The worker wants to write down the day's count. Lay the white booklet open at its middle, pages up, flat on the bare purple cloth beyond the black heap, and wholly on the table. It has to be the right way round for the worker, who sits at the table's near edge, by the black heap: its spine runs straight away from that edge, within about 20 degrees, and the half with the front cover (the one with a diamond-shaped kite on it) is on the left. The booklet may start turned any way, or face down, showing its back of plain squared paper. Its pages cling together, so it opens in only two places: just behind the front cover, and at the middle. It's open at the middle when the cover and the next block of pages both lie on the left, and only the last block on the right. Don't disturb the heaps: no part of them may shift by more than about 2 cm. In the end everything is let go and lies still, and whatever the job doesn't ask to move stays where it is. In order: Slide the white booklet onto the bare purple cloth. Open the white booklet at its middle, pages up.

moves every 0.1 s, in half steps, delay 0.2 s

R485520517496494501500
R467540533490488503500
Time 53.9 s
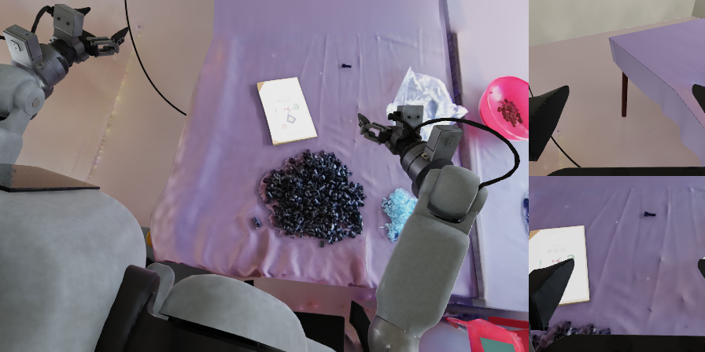C569 R599662350492556582599498511098e565632209 L438665398541523588591500458099e379664248

R460550540488486504500
R478530524492492503500e527476525
R478532524491492502500e528474527
R471540532488488501500
R457550540488486504500
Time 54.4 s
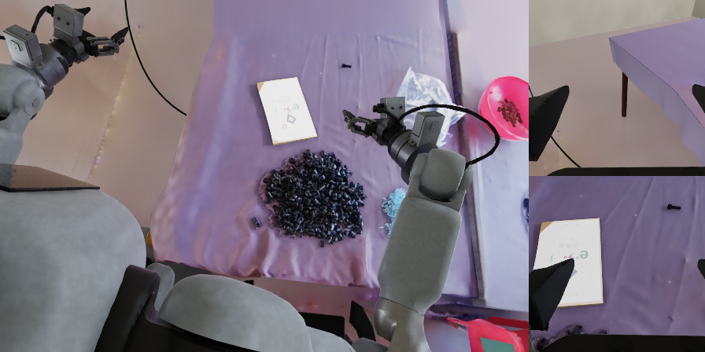C569 R592670357484562577598502519098e569630217 L438665398541523588591500458099e379664248

R478532524492492503500
R477532525492492503500e515488539
R471542535490488503500e515488556
R462550539487486502500
R478532524491492502500
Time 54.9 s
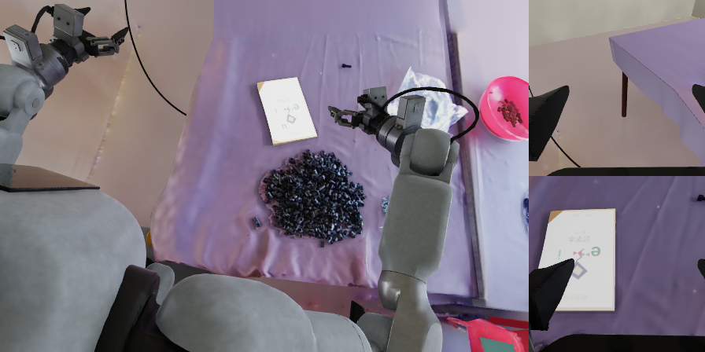C569 R583680365474568569595507529098e572628228 L438665398541523588591500458098e379664248

R477530525492492503500
R473540533490488503500
R458550544488486504500
R478530527492492503500
R479530526492492503500e499490551
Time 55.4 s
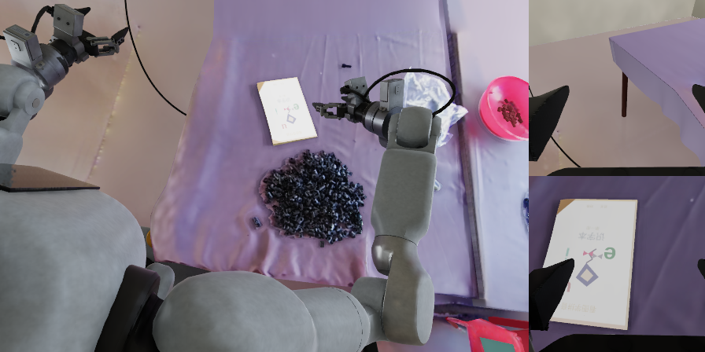C569 R575691373466573559592512538098e572628243 L438665398541523588591500458098e379664248

R474540532490490503500e493488570
R462546539488488504500
R477532525491492502500
R487524520493494500500
R486524518494494502500
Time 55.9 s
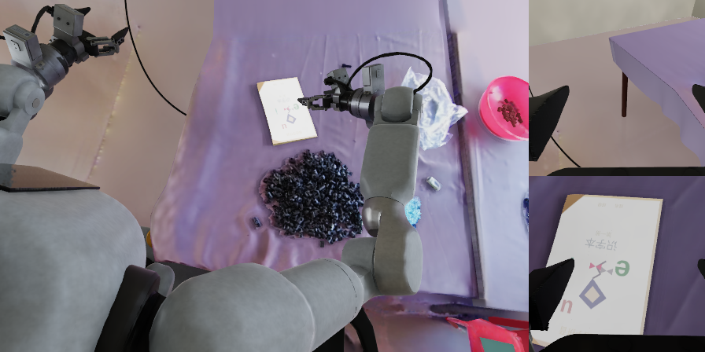C569 R568699381459576550588518545098e569627258 L438665398541523588591500458098e379664248

R480524520494494502500
R488520514494496502500
R492514513496496501500
R493512510
R492510509498498501500
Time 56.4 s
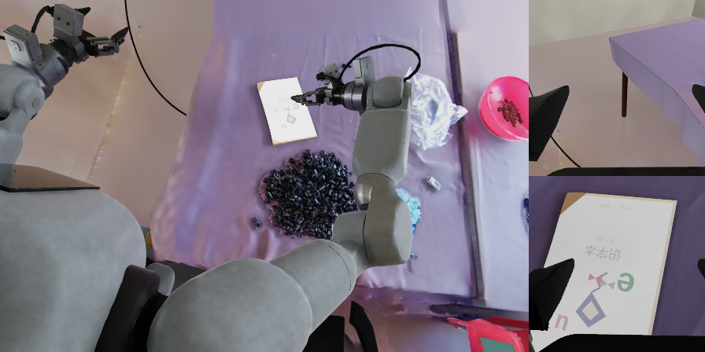C569 R565704385456578544585521548098e566626269 L438665398541523588591500458098e379664248

R493510508498496501500
R494510509496496501500
R493510510
R495506506
hold
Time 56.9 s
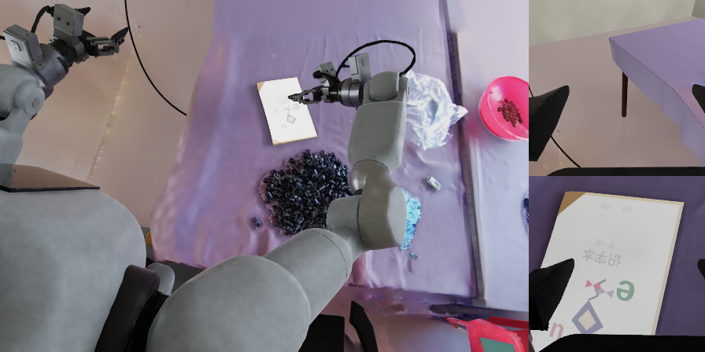C569 R562706387454578542584523550098e563625274 L438665398541523588591500458098e379664248

hold
hold
R503510485
R507518470
R503526475
R494528492
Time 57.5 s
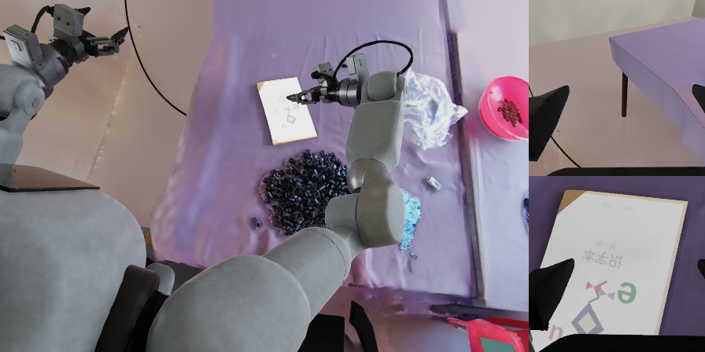C569 R563709384454579541584523550098e563626274 L438665398541523588591500458098e379664248

R487522500
R486520498
R486510498
R480504497
R472498499501494502500
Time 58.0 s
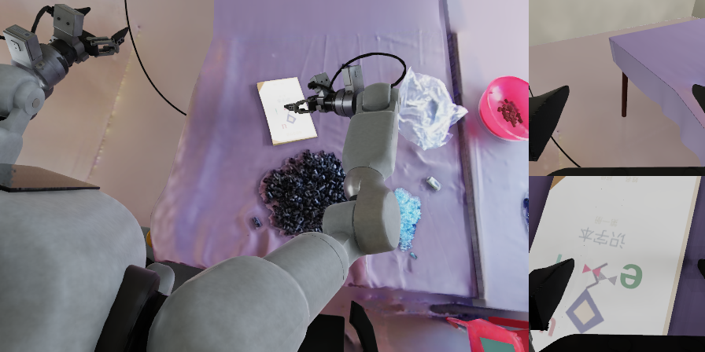C569 R561714382454579541584522550098e562628272 L438665398541523588591500458098e379664248

R468498501500488500500
R454498500500482500500
R438498502501476502500
R436498496500474500500
R437498490500476500500
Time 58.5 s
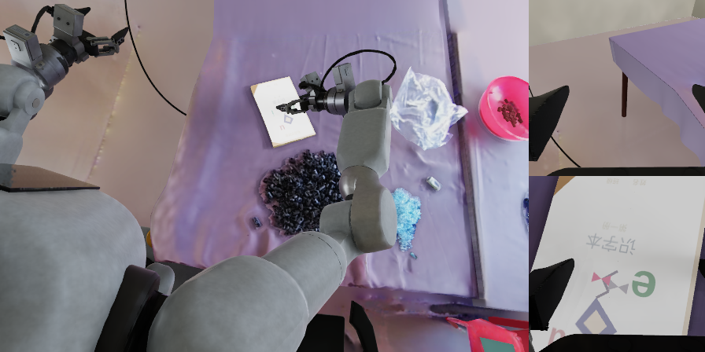C569 R552714382450579536577522560099e561629273 L438665398541523588591500458098e379664248

R439498486500476500500
R438500482498474501500
R443500481498474501500
R453500481500480500500
R465500484500484500500
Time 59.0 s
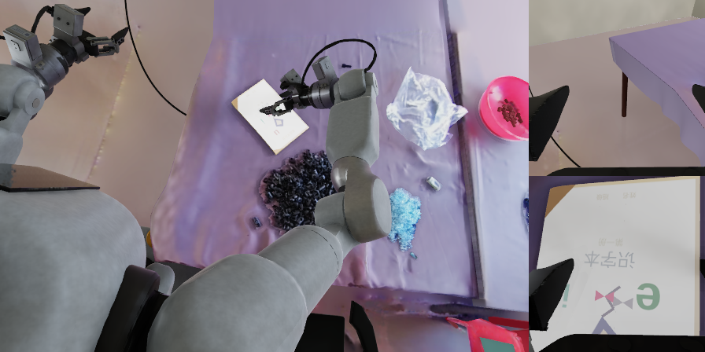C569 R538714378443579524562523575099e559629276 L438665398541523588591500458098e379664248

R479500489500490500500
R483500491500494500500e507490500
R480500487500492500500e509490498
R483502485499490498500
R485500487498492501500
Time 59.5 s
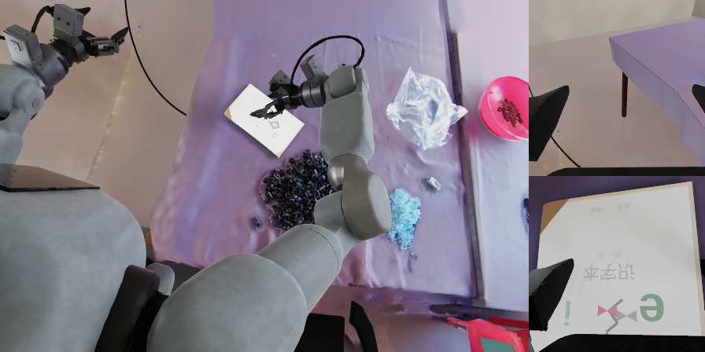C569 R532714375441579519555522580099e559628277 L438665398541523588591500458098e379664248

R486500488498494501500
R484500489500494500500
R484500489500492500500
R488502491e507490502
R495502496e507488502
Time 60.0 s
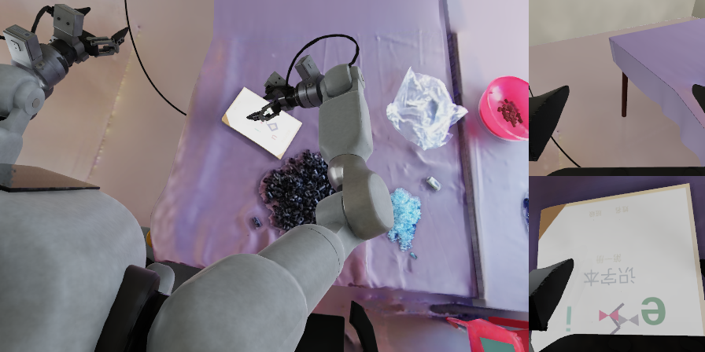C569 R528714373440579515551522583099e560627276 L438665398541523588591500458098e379664248

R499502496
hold
hold
hold
R504478505
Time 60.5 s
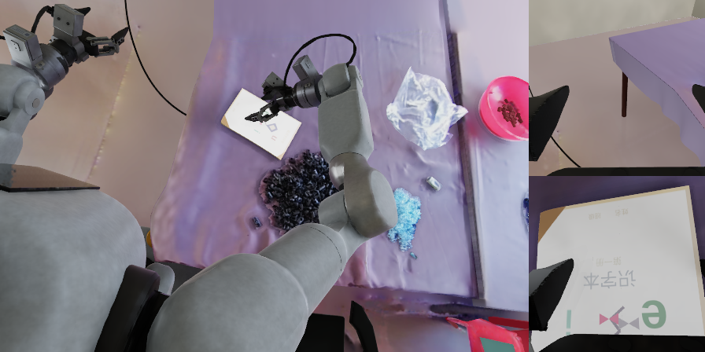C569 R528714373440579515550522584099e561626276 L438665398541523588591500458098e379664248

R508456511
R515428496505494486500
R519412475509490473500
R515426461510484467500
R506444458510482467500e550450454
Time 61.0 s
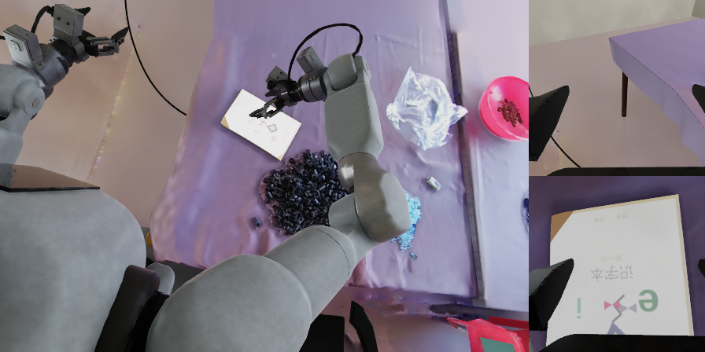C569 R532703370448584514550517585099e567621272 L438665398541523588591500458098e379664248

R506476455509482466500e540456460
R510494454509482466500
R510514454509484466500
R513522455509484466500
R509528456507486470500
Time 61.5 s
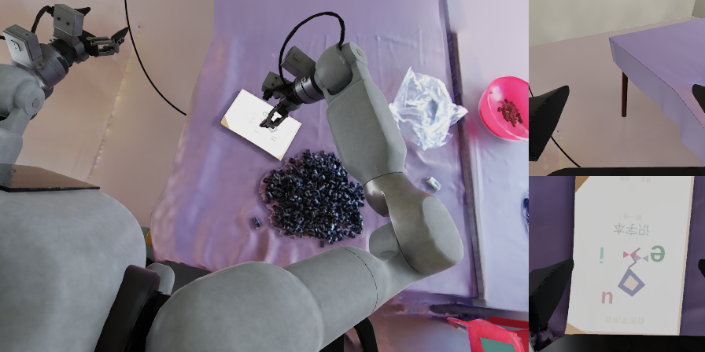C569 R538698360475595516541495591099e577613261 L438665398541523588591500458098e379664248

R505526464505488476500
R504522469504490482500
R502514483503494488500
R503510485503496490500
R503508488503496490500
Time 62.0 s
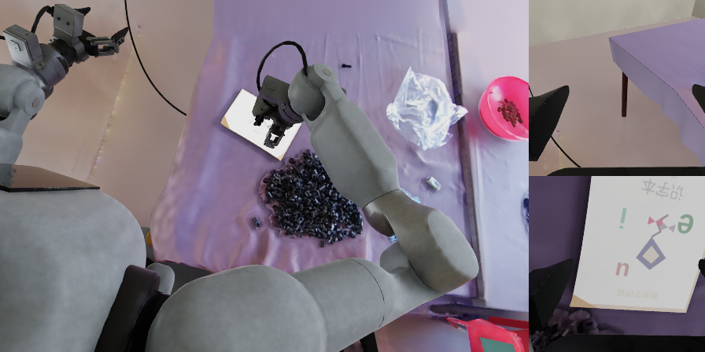C569 R540704351493598519530484594099e579611256 L438665398541523588591500458098e379664248

R503508485502496489500
R503506488503496490500
R504506489503496490500
R506508488503496490500
R502508489502496493500e497512490
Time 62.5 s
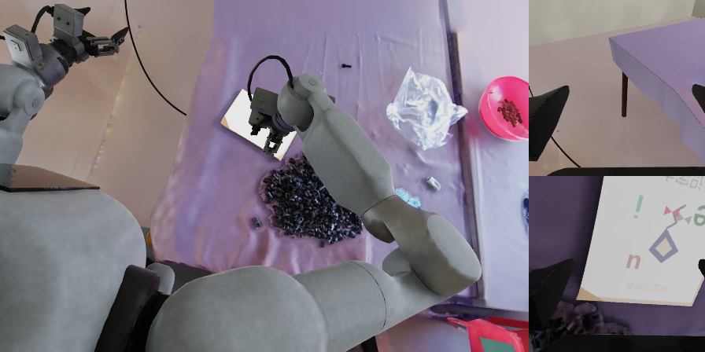C569 R542706348502598521525479594099e580611254 L438665398541523588591500458098e379664248

R501504492e496514491
hold
R499496506
R501498504
hold
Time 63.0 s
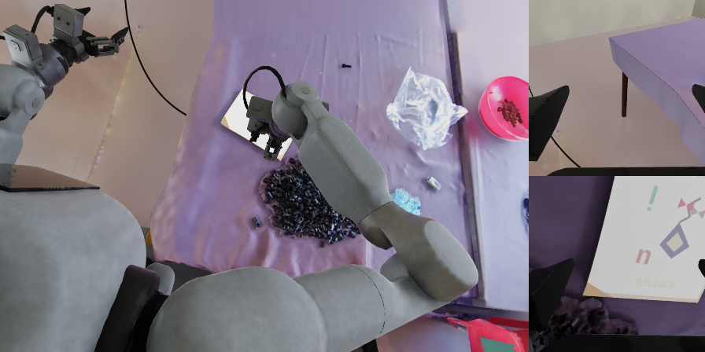C569 R542708346504598522523478595099e579613252 L438665398541523588591500458098e379664248

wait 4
R502516503
R506534508
R508534507
R506524505
R507512510
R508508514e491516504
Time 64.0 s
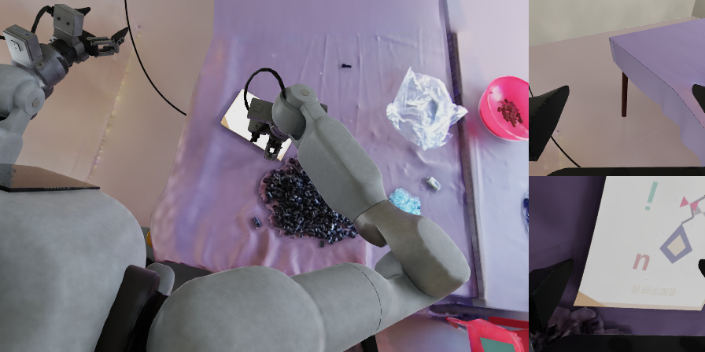C569 R544713349504597522523478595099e578615253 L438665398541523588591500458098e379664248

R517502519503494498500e494514499
R521498524506490498500
R532496536510484497500
R544494547513478498500
R547492552513476498500
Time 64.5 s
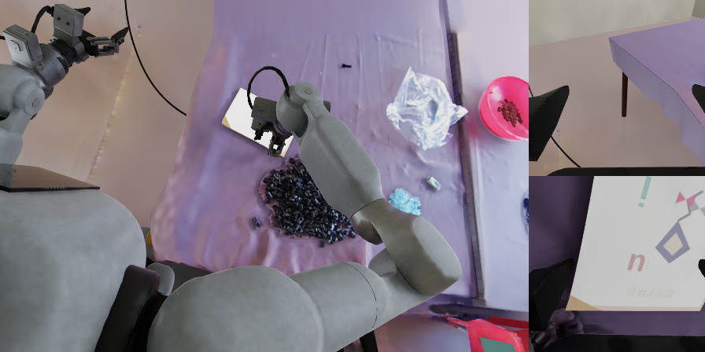C569 R547713354503596526515474595099e577616254 L438665398541523588591500458098e379664248

R544492554513478498500
R536492558514478499500
R530494560514478499500
R524494562513478500500
R518494564514478502500
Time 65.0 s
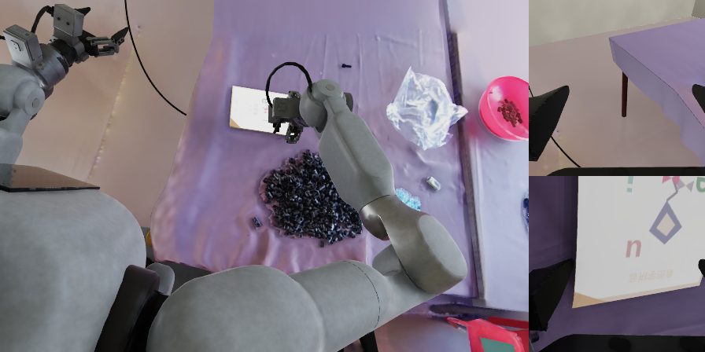C569 R555711368497592538493462592099e577615256 L438665398541523588591500458098e379664248

R514494565514478502500
R511496564511476502500
R504494565512478503500
R502494566512478503500e476514541
R496496558511480504500e473516541
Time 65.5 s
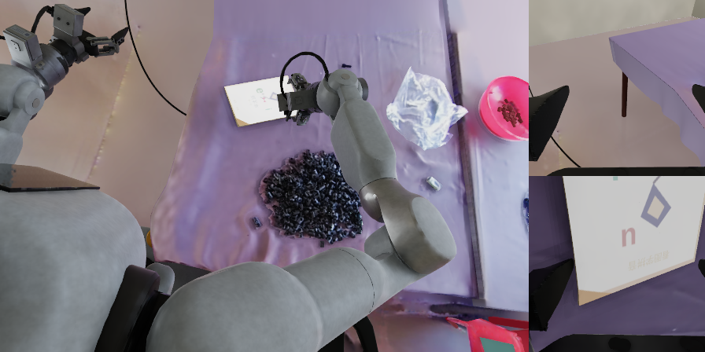C569 R556710385485587547474450583099e574616264 L438665398541523588591500458098e379664248

R494494552511484504500
R496496541508488504500
R500498523504494502500
R499500518503494500500
R493498518503492500500
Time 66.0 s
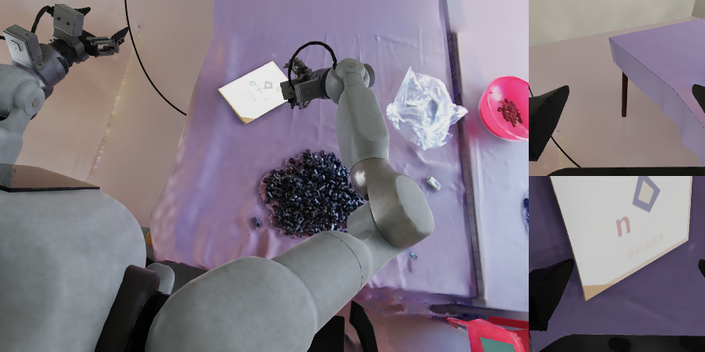C569 R554709396475583551465444575099e569618272 L438665398541523588591500458098e379664248

R492498519504492502500
R492498516504494502500
R495500514501494502500
R494498515501494502500
R495496516504494502500
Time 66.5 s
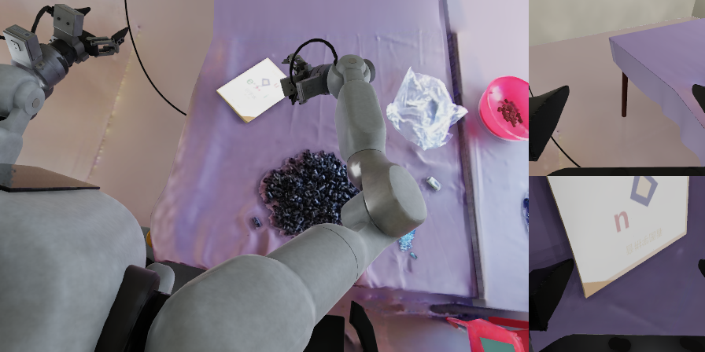C569 R553709399471581551460441571099e567618276 L438665398541523588591500458098e379664248

R496498511e498486517
R499500506e501486512
hold
hold
hold
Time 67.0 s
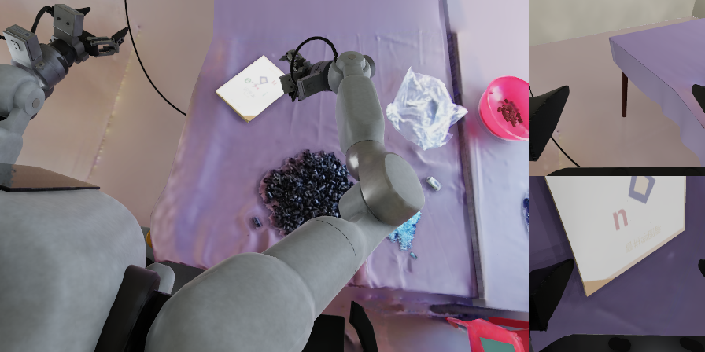C569 R552708402469580551459440569099e566616279 L438665398541523588591500458098e380664249

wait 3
R505496494 L527512499494504499500
R512492489 L556526498489508498500
R512494489 L549520498490508497500e477500535
R512478489 L547522499489508498500e466498544
R510460487 L556530500487508502500
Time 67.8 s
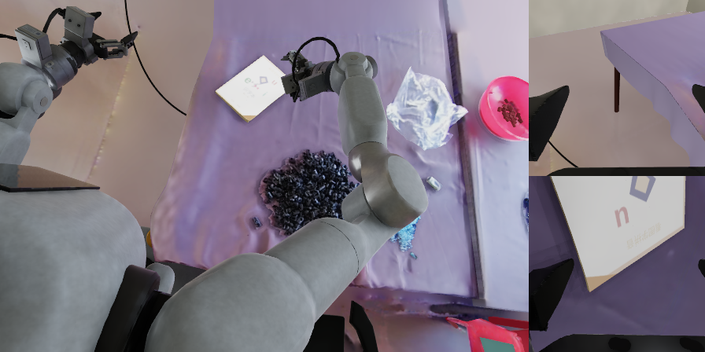C569 R553707401469580551459440568099e568615278 L445668398545527585589496454098e380665252

R512464493 L552520498492506499500
R508480491494508509500e510482497 L547522499490506497500e486500538
R505494484486516518500e506488501 L557530499486508498500e482498552
R516500485488514511500 L546522500491508502500
R519500485490516513500 L547522499490508500500
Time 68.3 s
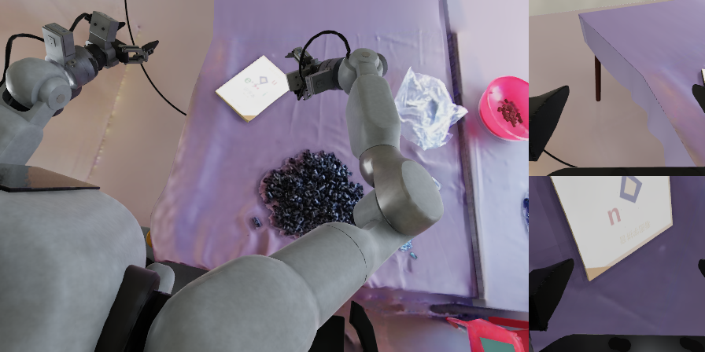C569 R554701398465580549467441573099e571612275 L458675397550536579586490450098e377665262

R514498482487520520500 L556530498487508500500
R516500485490516513500 L549520498490508497500e488496544
R519500485488516514500 L549524498489508498500e482492552
R512496483486518521500 L552530503488508501500
R515500486490514513500 L550522497492508499500
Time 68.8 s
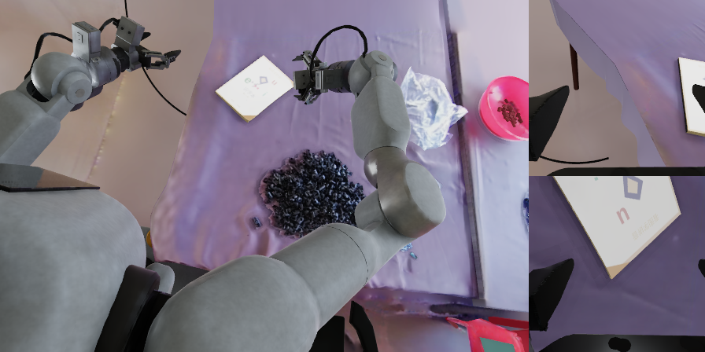C569 R556700394461580546486445582099e571612275 L469680397555542572582485445098e378665272

R512500486490516513500 L546524498489506498500e498494544
R509498483486520518500 L556530498486508498500e501492557
R515500483490514513500 L546520500491508502500
R516500485488516514500 L544526499490506500500
R514498482486520521500 L557528499486508498500e514490552
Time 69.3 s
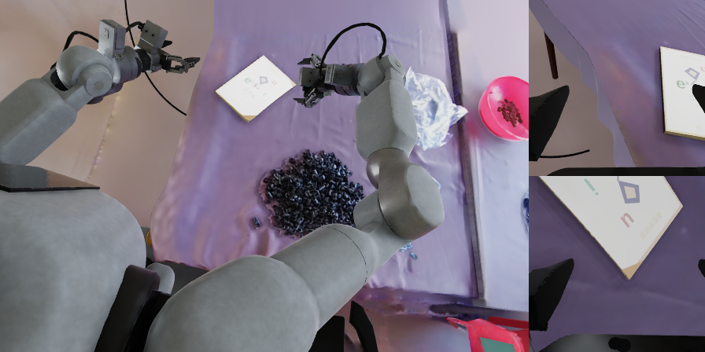C569 R559700391456579544505453588099e571613274 L483686396561548563578479441098e379664283

R512500486491514514500 L546524498489508498500e498486554
R513502485490516513500 L541524504491506502500
R511498482485520519500 L556532500487508500500
R513498485488514514500 L549522498492508499500e511486547
R515500486490516513500 L541526501490506500500e503480553
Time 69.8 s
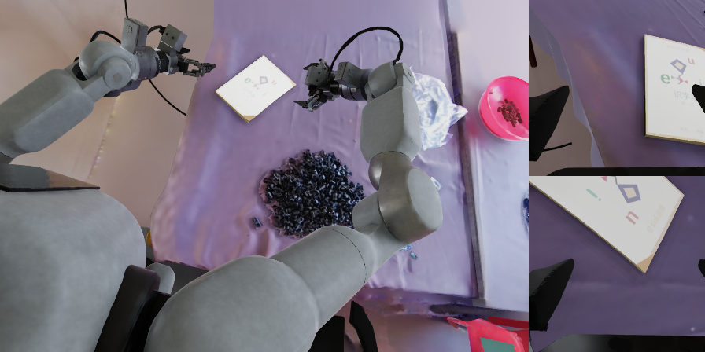C569 R560699387450576542526466591099e571614274 L497692396566553554574471439098e383662293

R509498483487520520500 L551532501488508501500
R509500483489514516500 L546522498490506500500
R516502485490514513500 L540526497490506500500
R512498486489516516500 L543526500490506500500e513476553
R511500484488514514500 L546524500490506500500e509470558
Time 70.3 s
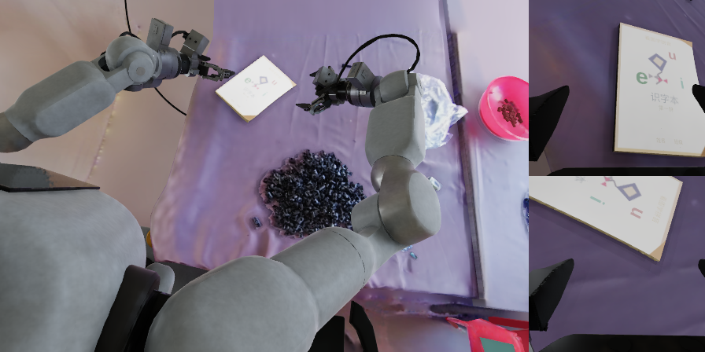C569 R563698384446573542541479589099e570615273 L508697395569557545570465437098e389659303

R507502490493508508500 L519516505497504502500
R505500494495508506500 L517516502496502501500
R502498493494508509500 L523514497494504499500e504480532
R506500491494508509500 L524510499494504499500e501474542
R508502491496506505500 L510512507497502502500
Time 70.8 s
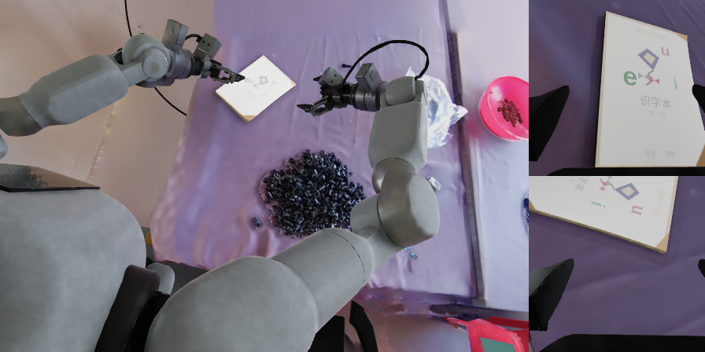C569 R564698382443571542551490586099e570616273 L517701394572558538566460437098e392655311

R504502492495504504500 L510512503
R504498495496504505500 L514510499497502500500
R505498496496506505500 L516506498497504500500e497474535
R505500496496506505500 L514506502497502500500e494468542
R501500494 L505506506
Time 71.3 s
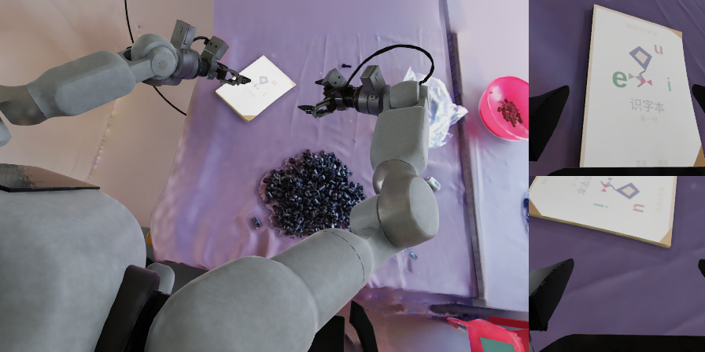C569 R565698381442569543555495583099e570616272 L521703394573559535565457437098e393652316

R504500495 L501506502
hold
hold
hold
R507498490493510510500 L502522496
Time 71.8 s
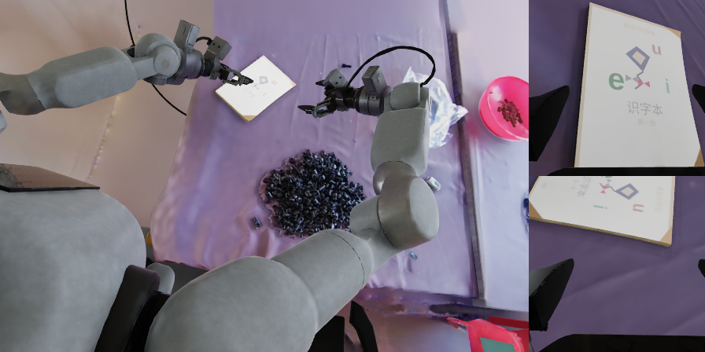C569 R565698380442569543556497583099e570617272 L521704395572560535565458437098e392649320

R511496482486520521500 L503544490
R517500477481526525500 L503546488
R517500477481524525500 L502534489e501492512
R514498479483524523500 L507514490e499488516
R514498479483524523500 L508508491
R513498478483524523500 L514502482496498501500
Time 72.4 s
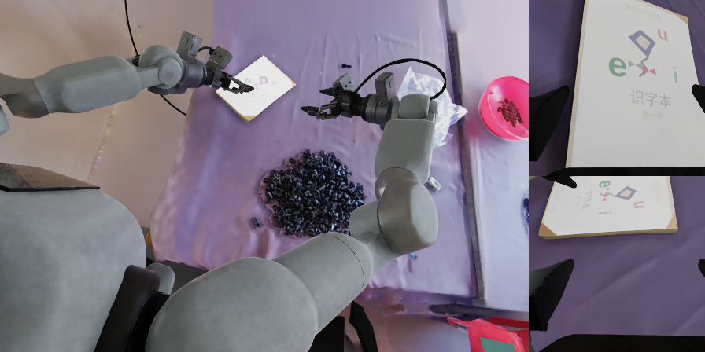C569 R568696376436563545570522568099e571618270 L523711392572560535565458437098e394649320

R516498478483524523500 L517500472493498500500
R515498476483524523500 L527496457489498498500e507500500
R513496478484524525500 L536496448486496498500e513500500
R513498478483522523500 L544494446486500498500
R513498478483522523500 L547494446486502495500
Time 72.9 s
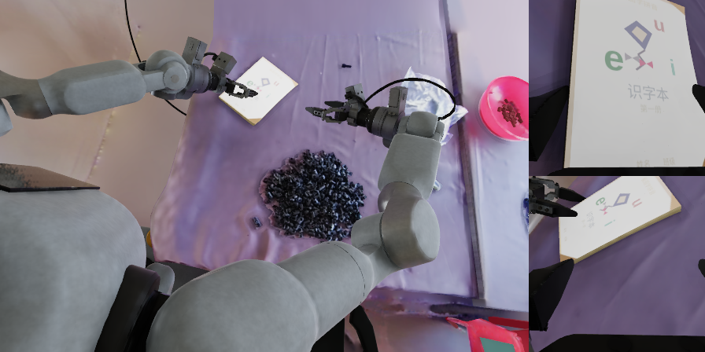C569 R571695370434556550575547547099e572619264 L527711386570563533568454443099e396649321

R514496479483524523500e513498470 L545496453486500495500
R515498476483524523500e515496463 L544498456486498498500e528496504
R511502474483520521500 L545498463486498498500e531490511
R505504481486516518500 L539500473490500497500
R505500486491514514500 L529500483493498498500
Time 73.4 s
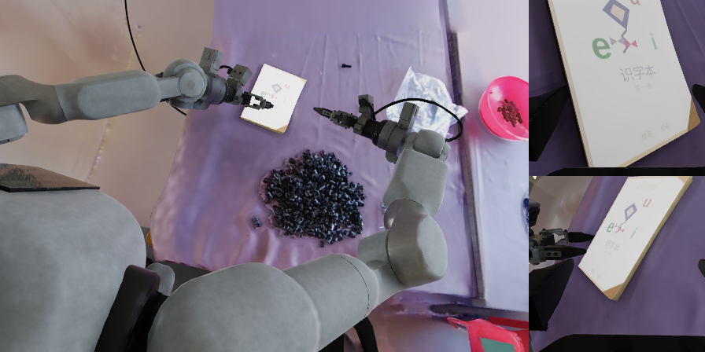C569 R575694365434549556570568522099e574620258 L539710375572564526567445449099e403649321

R504500492493508508500 L516500491
R503500490495506506500 L516498491496498498500e509484518
R504498495495506506500 L515500493494498499500e509480521
R504500492495508506500e510486490 L515500493
R504498495495506506500e511484492 L515500493497500500500
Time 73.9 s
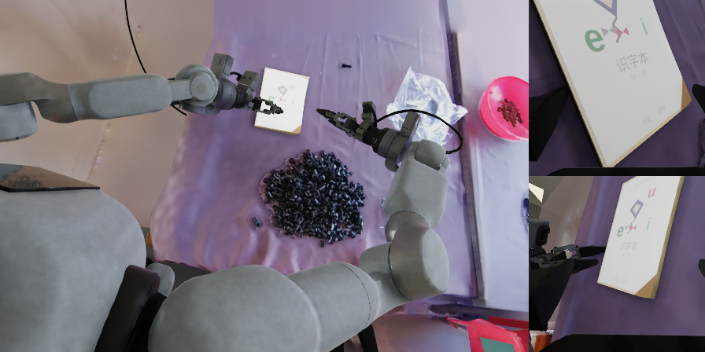C569 R575694362434547559564576512099e575621253 L544709372573564524567442453099e407647322

R502506486492502503500 L514500492
R502502493496506505500 L514500495496500498500e510488513
R504500495496506505500 L515498493e509484516
R501502494495504504500e506488498 L509500496
Re507488502 L503500498
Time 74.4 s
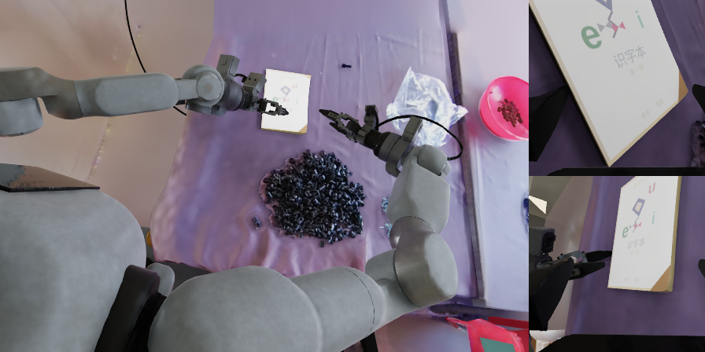C569 R576694361435546561561579505099e577619251 L548709370573564522566440455099e410645324

R501504494
hold
hold
hold
hold
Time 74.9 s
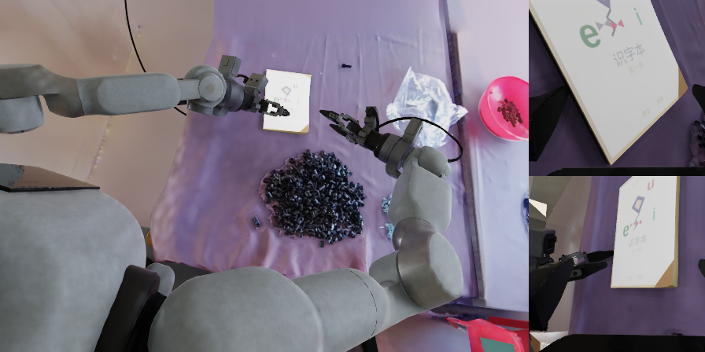C569 R576694361435546561560580504099e577618251 L548709370573564522566440455099e410644325

R495504506 L493478500
R492508513 L486456501
R491508512 L491460502
R490508510 L497476500488496491500
R491510512 L493490500476488488500e484500502
R487512515e497496520 L486496508472484486500e480502500
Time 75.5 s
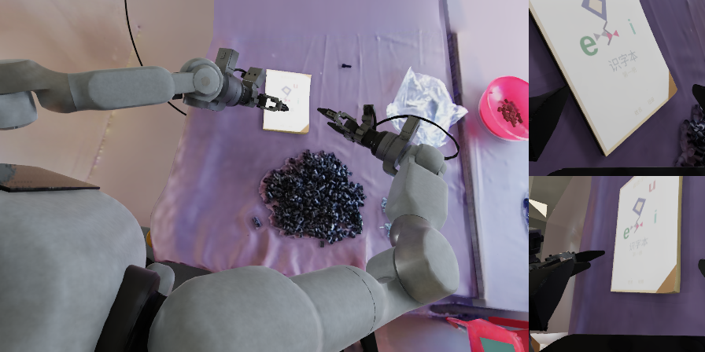C569 R575695363435546561560580504099e576618253 L547703370574563521565437457099e406644326

R485512517e499494521 L486494508475486487500
R487516512 L486494508473486485500
R488514514 L485496507473486485500
R489512516 L486498505476486488500
R492510513 L489498506480488490500
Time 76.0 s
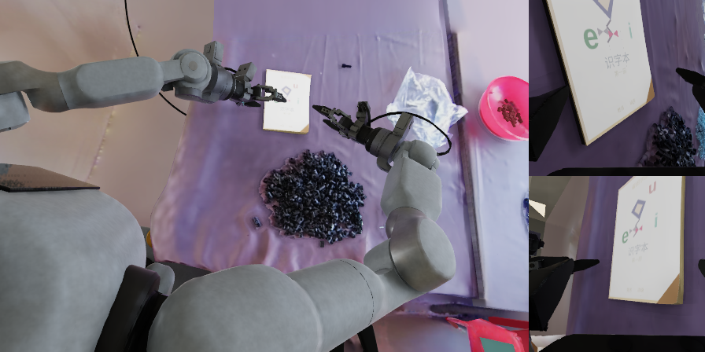C569 R572697367435546561560580504099e576618256 L544701372580558516560421483099e403646325

R493508510 L491498504483490491500e487500500
R492508509 L491500504483492491500e487498502
R492510509e500492513 L489500506484492492500
R490510510e501492514 L491496504484490492500
R495510504 L491502502489494496500
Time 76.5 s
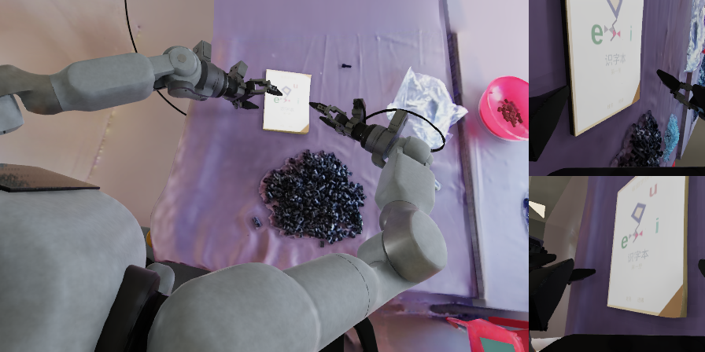C569 R570699370435545562560580504099e574619259 L542699373584553514553415502099e400647323

R498504501 L497502500
hold
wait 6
R490514500 L505516494
R481526502 L512532489
R477530500 L512538489
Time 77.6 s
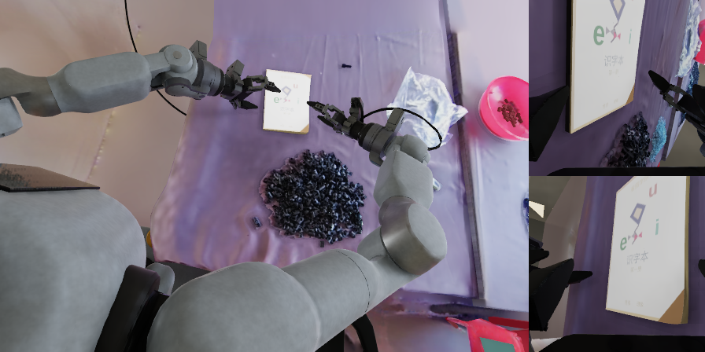C569 R569700371435546561560580504099e574619261 L541700373585551514551414508099e400648322

R483524501 L508534497
R487514500 L504520502
R484510499 L503512500e502490513
R483504501 L502504499e498486517
R484500499
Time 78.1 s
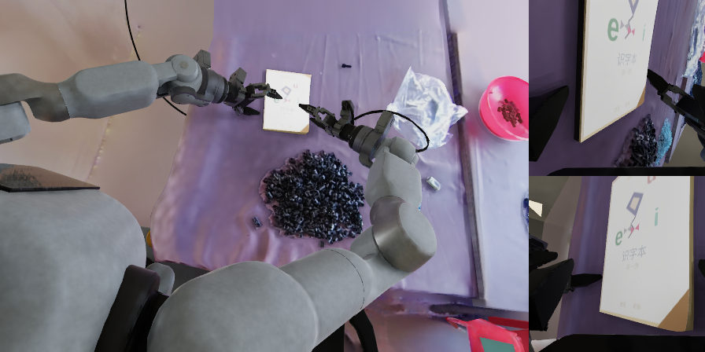C569 R564706371435546561560580504099e572621261 L544706371585551513551414508099e403649321

R489494498 L498502504
R492490499e514482495
R497486500e515478496
R498490497
R490492497 Le497488515
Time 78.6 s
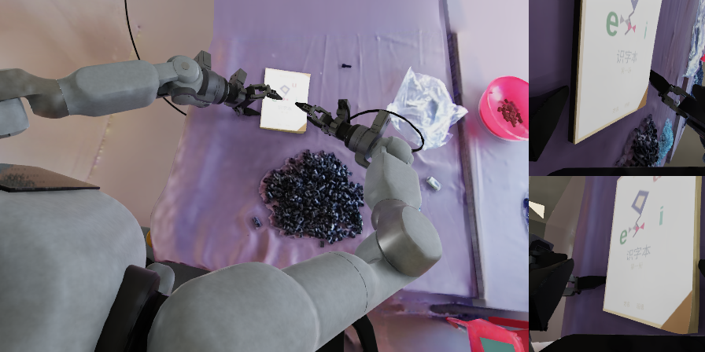C569 R562704371435546561560580504099e574620259 L544706372585552513551414508099e402647323

R487494500 Le495486516
R487496500
R487498500
R484498499
R483498501e508486497
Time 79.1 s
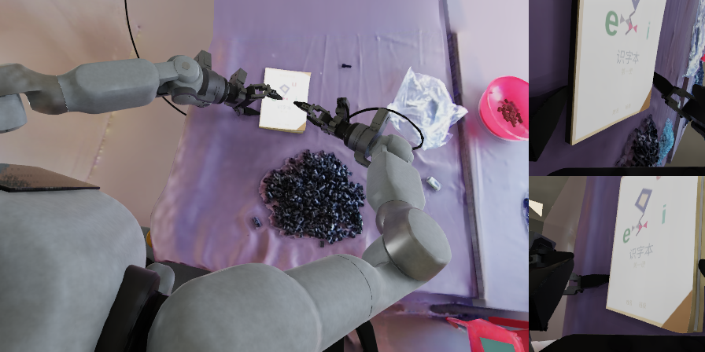C569 R561703371436546561561579503099e575618258 L544706372585552514551414508099e402646324

R489498498e507486500
R495502496 Le497490510
Le497492510
hold
hold
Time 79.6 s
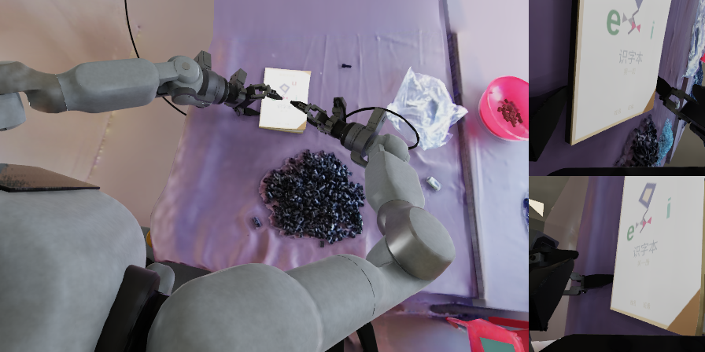C569 R559703371435546561560580504099e576617258 L544706372585552513551414508099e402645325

hold
R496498501
R492498499
R486484501
R483472501
R476456501 L485470514
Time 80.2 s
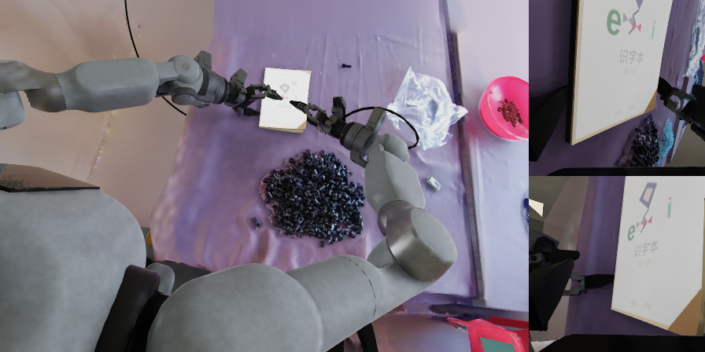C569 R558702371436547561561579503099e577615256 L544706372585552513551414508099e401644326

R471446502 L472442529
R462436503e524458472 L469414549
R455432504e522456473 L473404553
R440436500 L471410565
R432438499 L470418573
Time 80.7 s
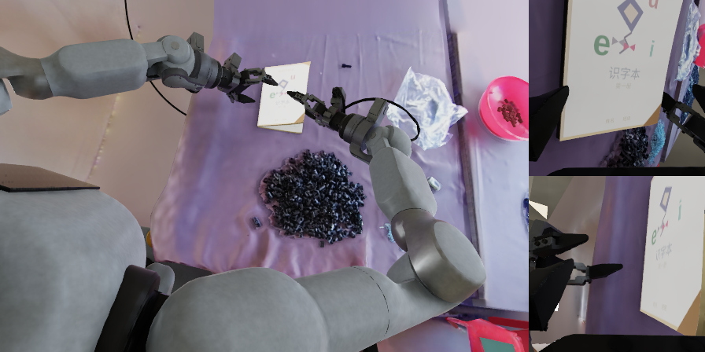C569 R552689372436546562560580503099e581609250 L537693380584552513552415508099e396640330

R423448501 L477442565
R424458503 L484462558
R443472501 L489482536
R443482501 L496492518
R437488503e502488503 Le497486510
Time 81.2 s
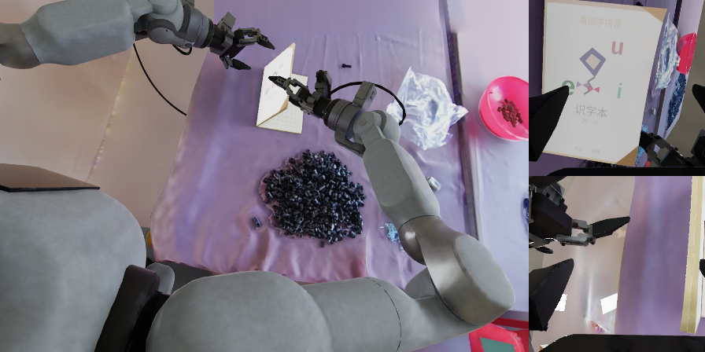C569 R535678373435546561560580504099e584604246 L532680395585552514551414508099e394633336

R447490500e502486506 Le496484511
R448500497 L495502504
R446508501 L494504502
R434510500 L486510501
R439514499 L480514500
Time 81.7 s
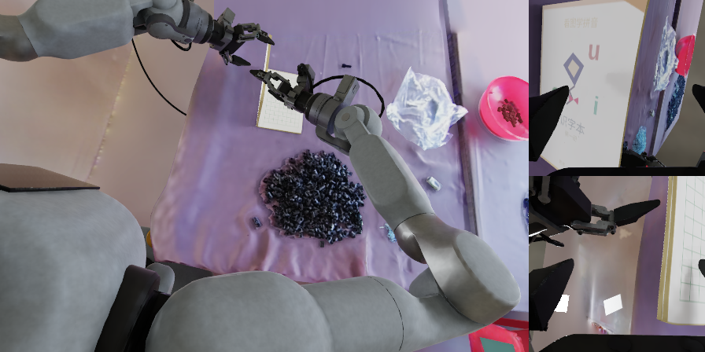C569 R523677374436546562561579503099e584603246 L532679395585552514551414508099e393631337

R459514499 L468526497
R473512498 L461532495
R518500494 L459540496
R553490490 L466540495
R580486489 L471540495e480500497
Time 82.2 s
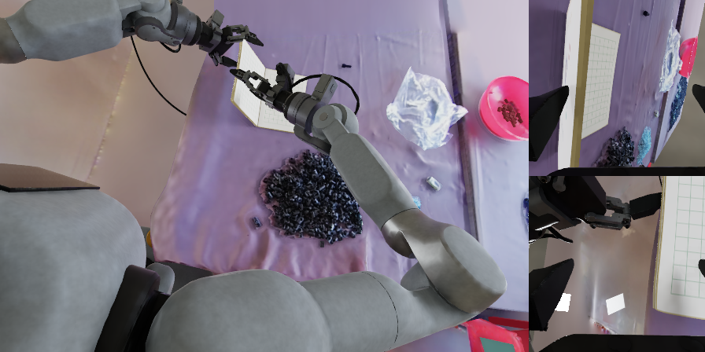C569 R514678373434545560559580504099e583605248 L524685396585551514551414508099e388632336

R552490496 L480528497e487494502
R550492492 L483530501
R558490484 L484530502
R582492483 L476546501
R553496490 L482538499
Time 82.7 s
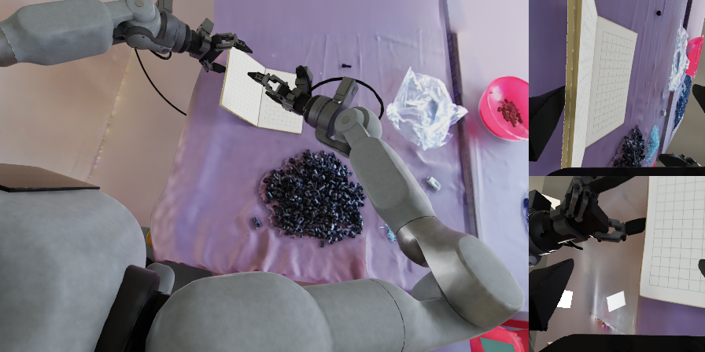C569 R529675370434545560559580504099e585601244 L519692396585551514550414507099e385632335

R549496488e507478492 L489530498
R557492482e507474490 L492528499
R581494478 L488538497
R558498484 L492530496
R555496483 L492524496
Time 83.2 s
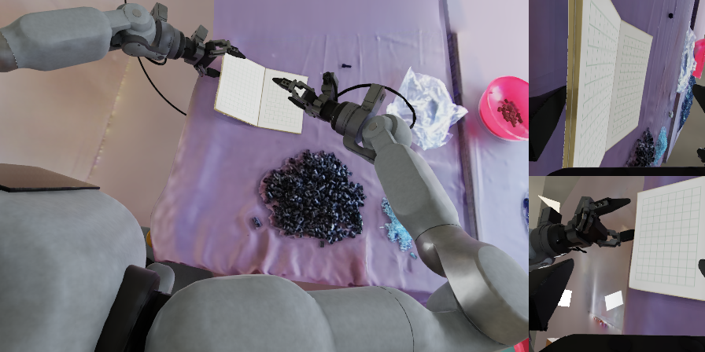C569 R543672366435545561560580504099e586596240 L515700396585551514551414507099e384633334

R560494477 L495520496e499492506
R577494476 L492524496e499492506
R577496476 L486516501
R576496475 L482510503
R566498478 L484508502
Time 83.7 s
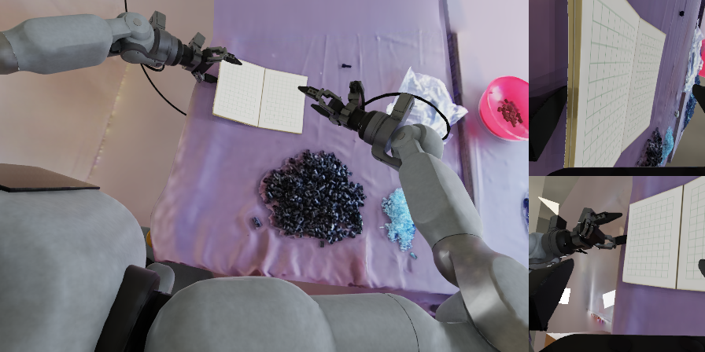C569 R558670361434545561559580505099e587594238 L513705396585551513551414508099e384633334

R563500477 L477506500
R561500474e503484500 L468504497
R545502483e502482503 L460490497
R522506493 L465474494
L469452496e454472505
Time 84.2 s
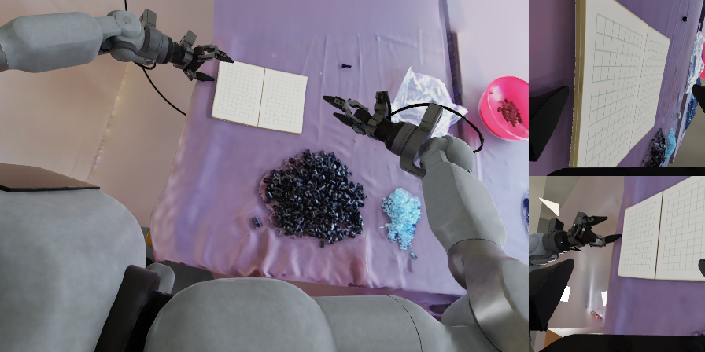C569 R572669355435546561560580504099e587592237 L506705397584552514551415508099e379632334

L476444495e458468507
L483446498
L494470492
Re502486506 L496474495
Re502484506 L495472496
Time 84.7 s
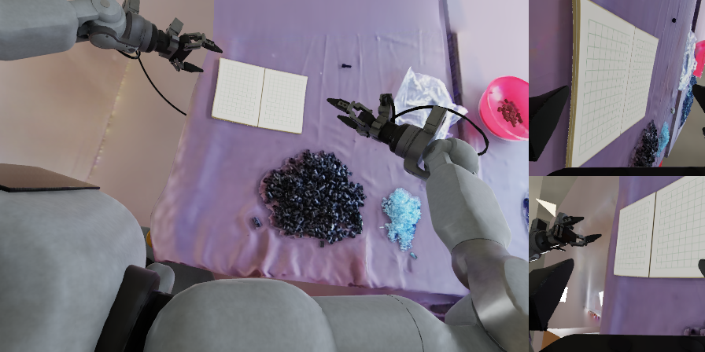C569 R572669355435546561560580504099e588590237 L499695397584552514551414508099e370627334

R500504497 L494468502
L496474501
L496480498
L496482498e490480507
L499482498e492480509
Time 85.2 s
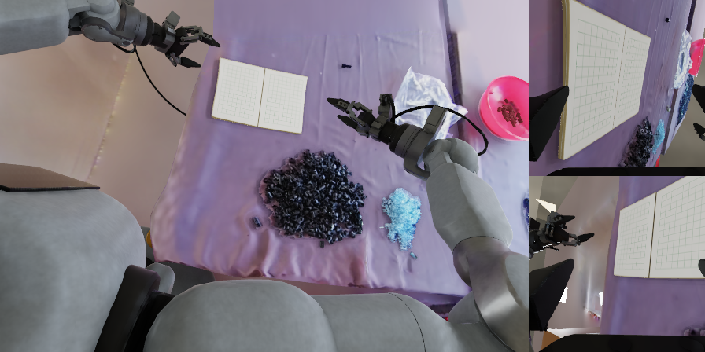C569 R572670355435546561560580504099e588589238 L497689397584552514551414508099e367624335

Re500484507 L499484498
Re502484509 L498488497
L498494497
hold
hold
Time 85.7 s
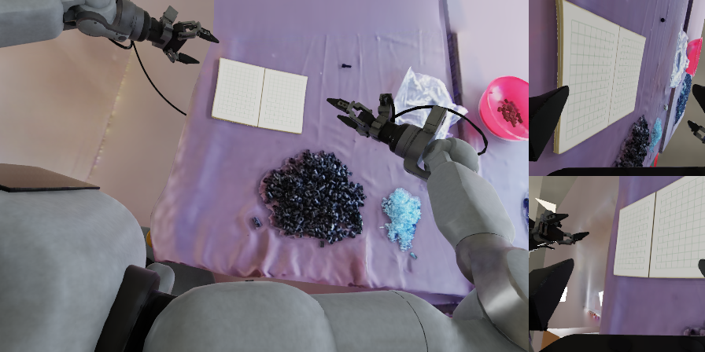C569 R572670355435546561560580504099e588587239 L497686397585552514551414508099e365622335

hold
hold
hold
hold
hold
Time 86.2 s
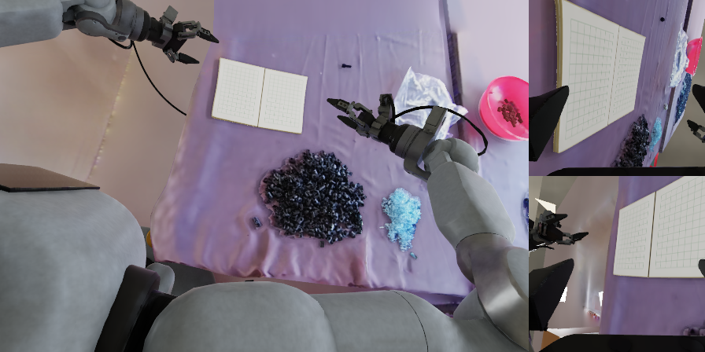C569 R572670355435546561560580504099e588587239 L497686397585552513551414508099e365621335

hold
hold
hold
hold
hold
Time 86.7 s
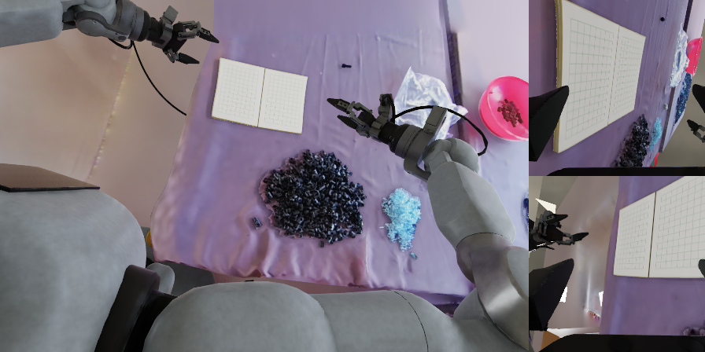C569 R572670355435546561560580504099e588587239 L497686396585552513551414508099e365621335

hold
hold
hold
hold
hold
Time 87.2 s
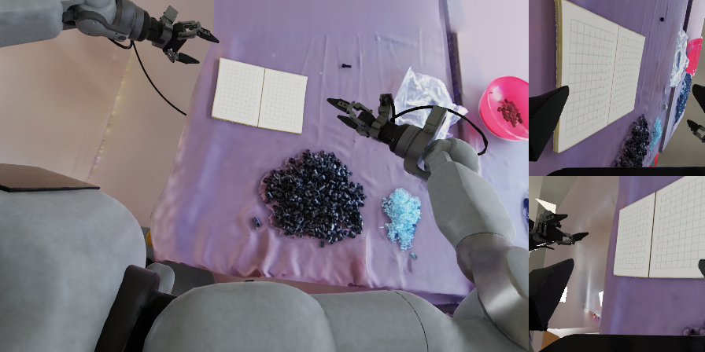C569 R572670355435546561560580504099e588587239 L497686397585552513551414508099e365621335

done
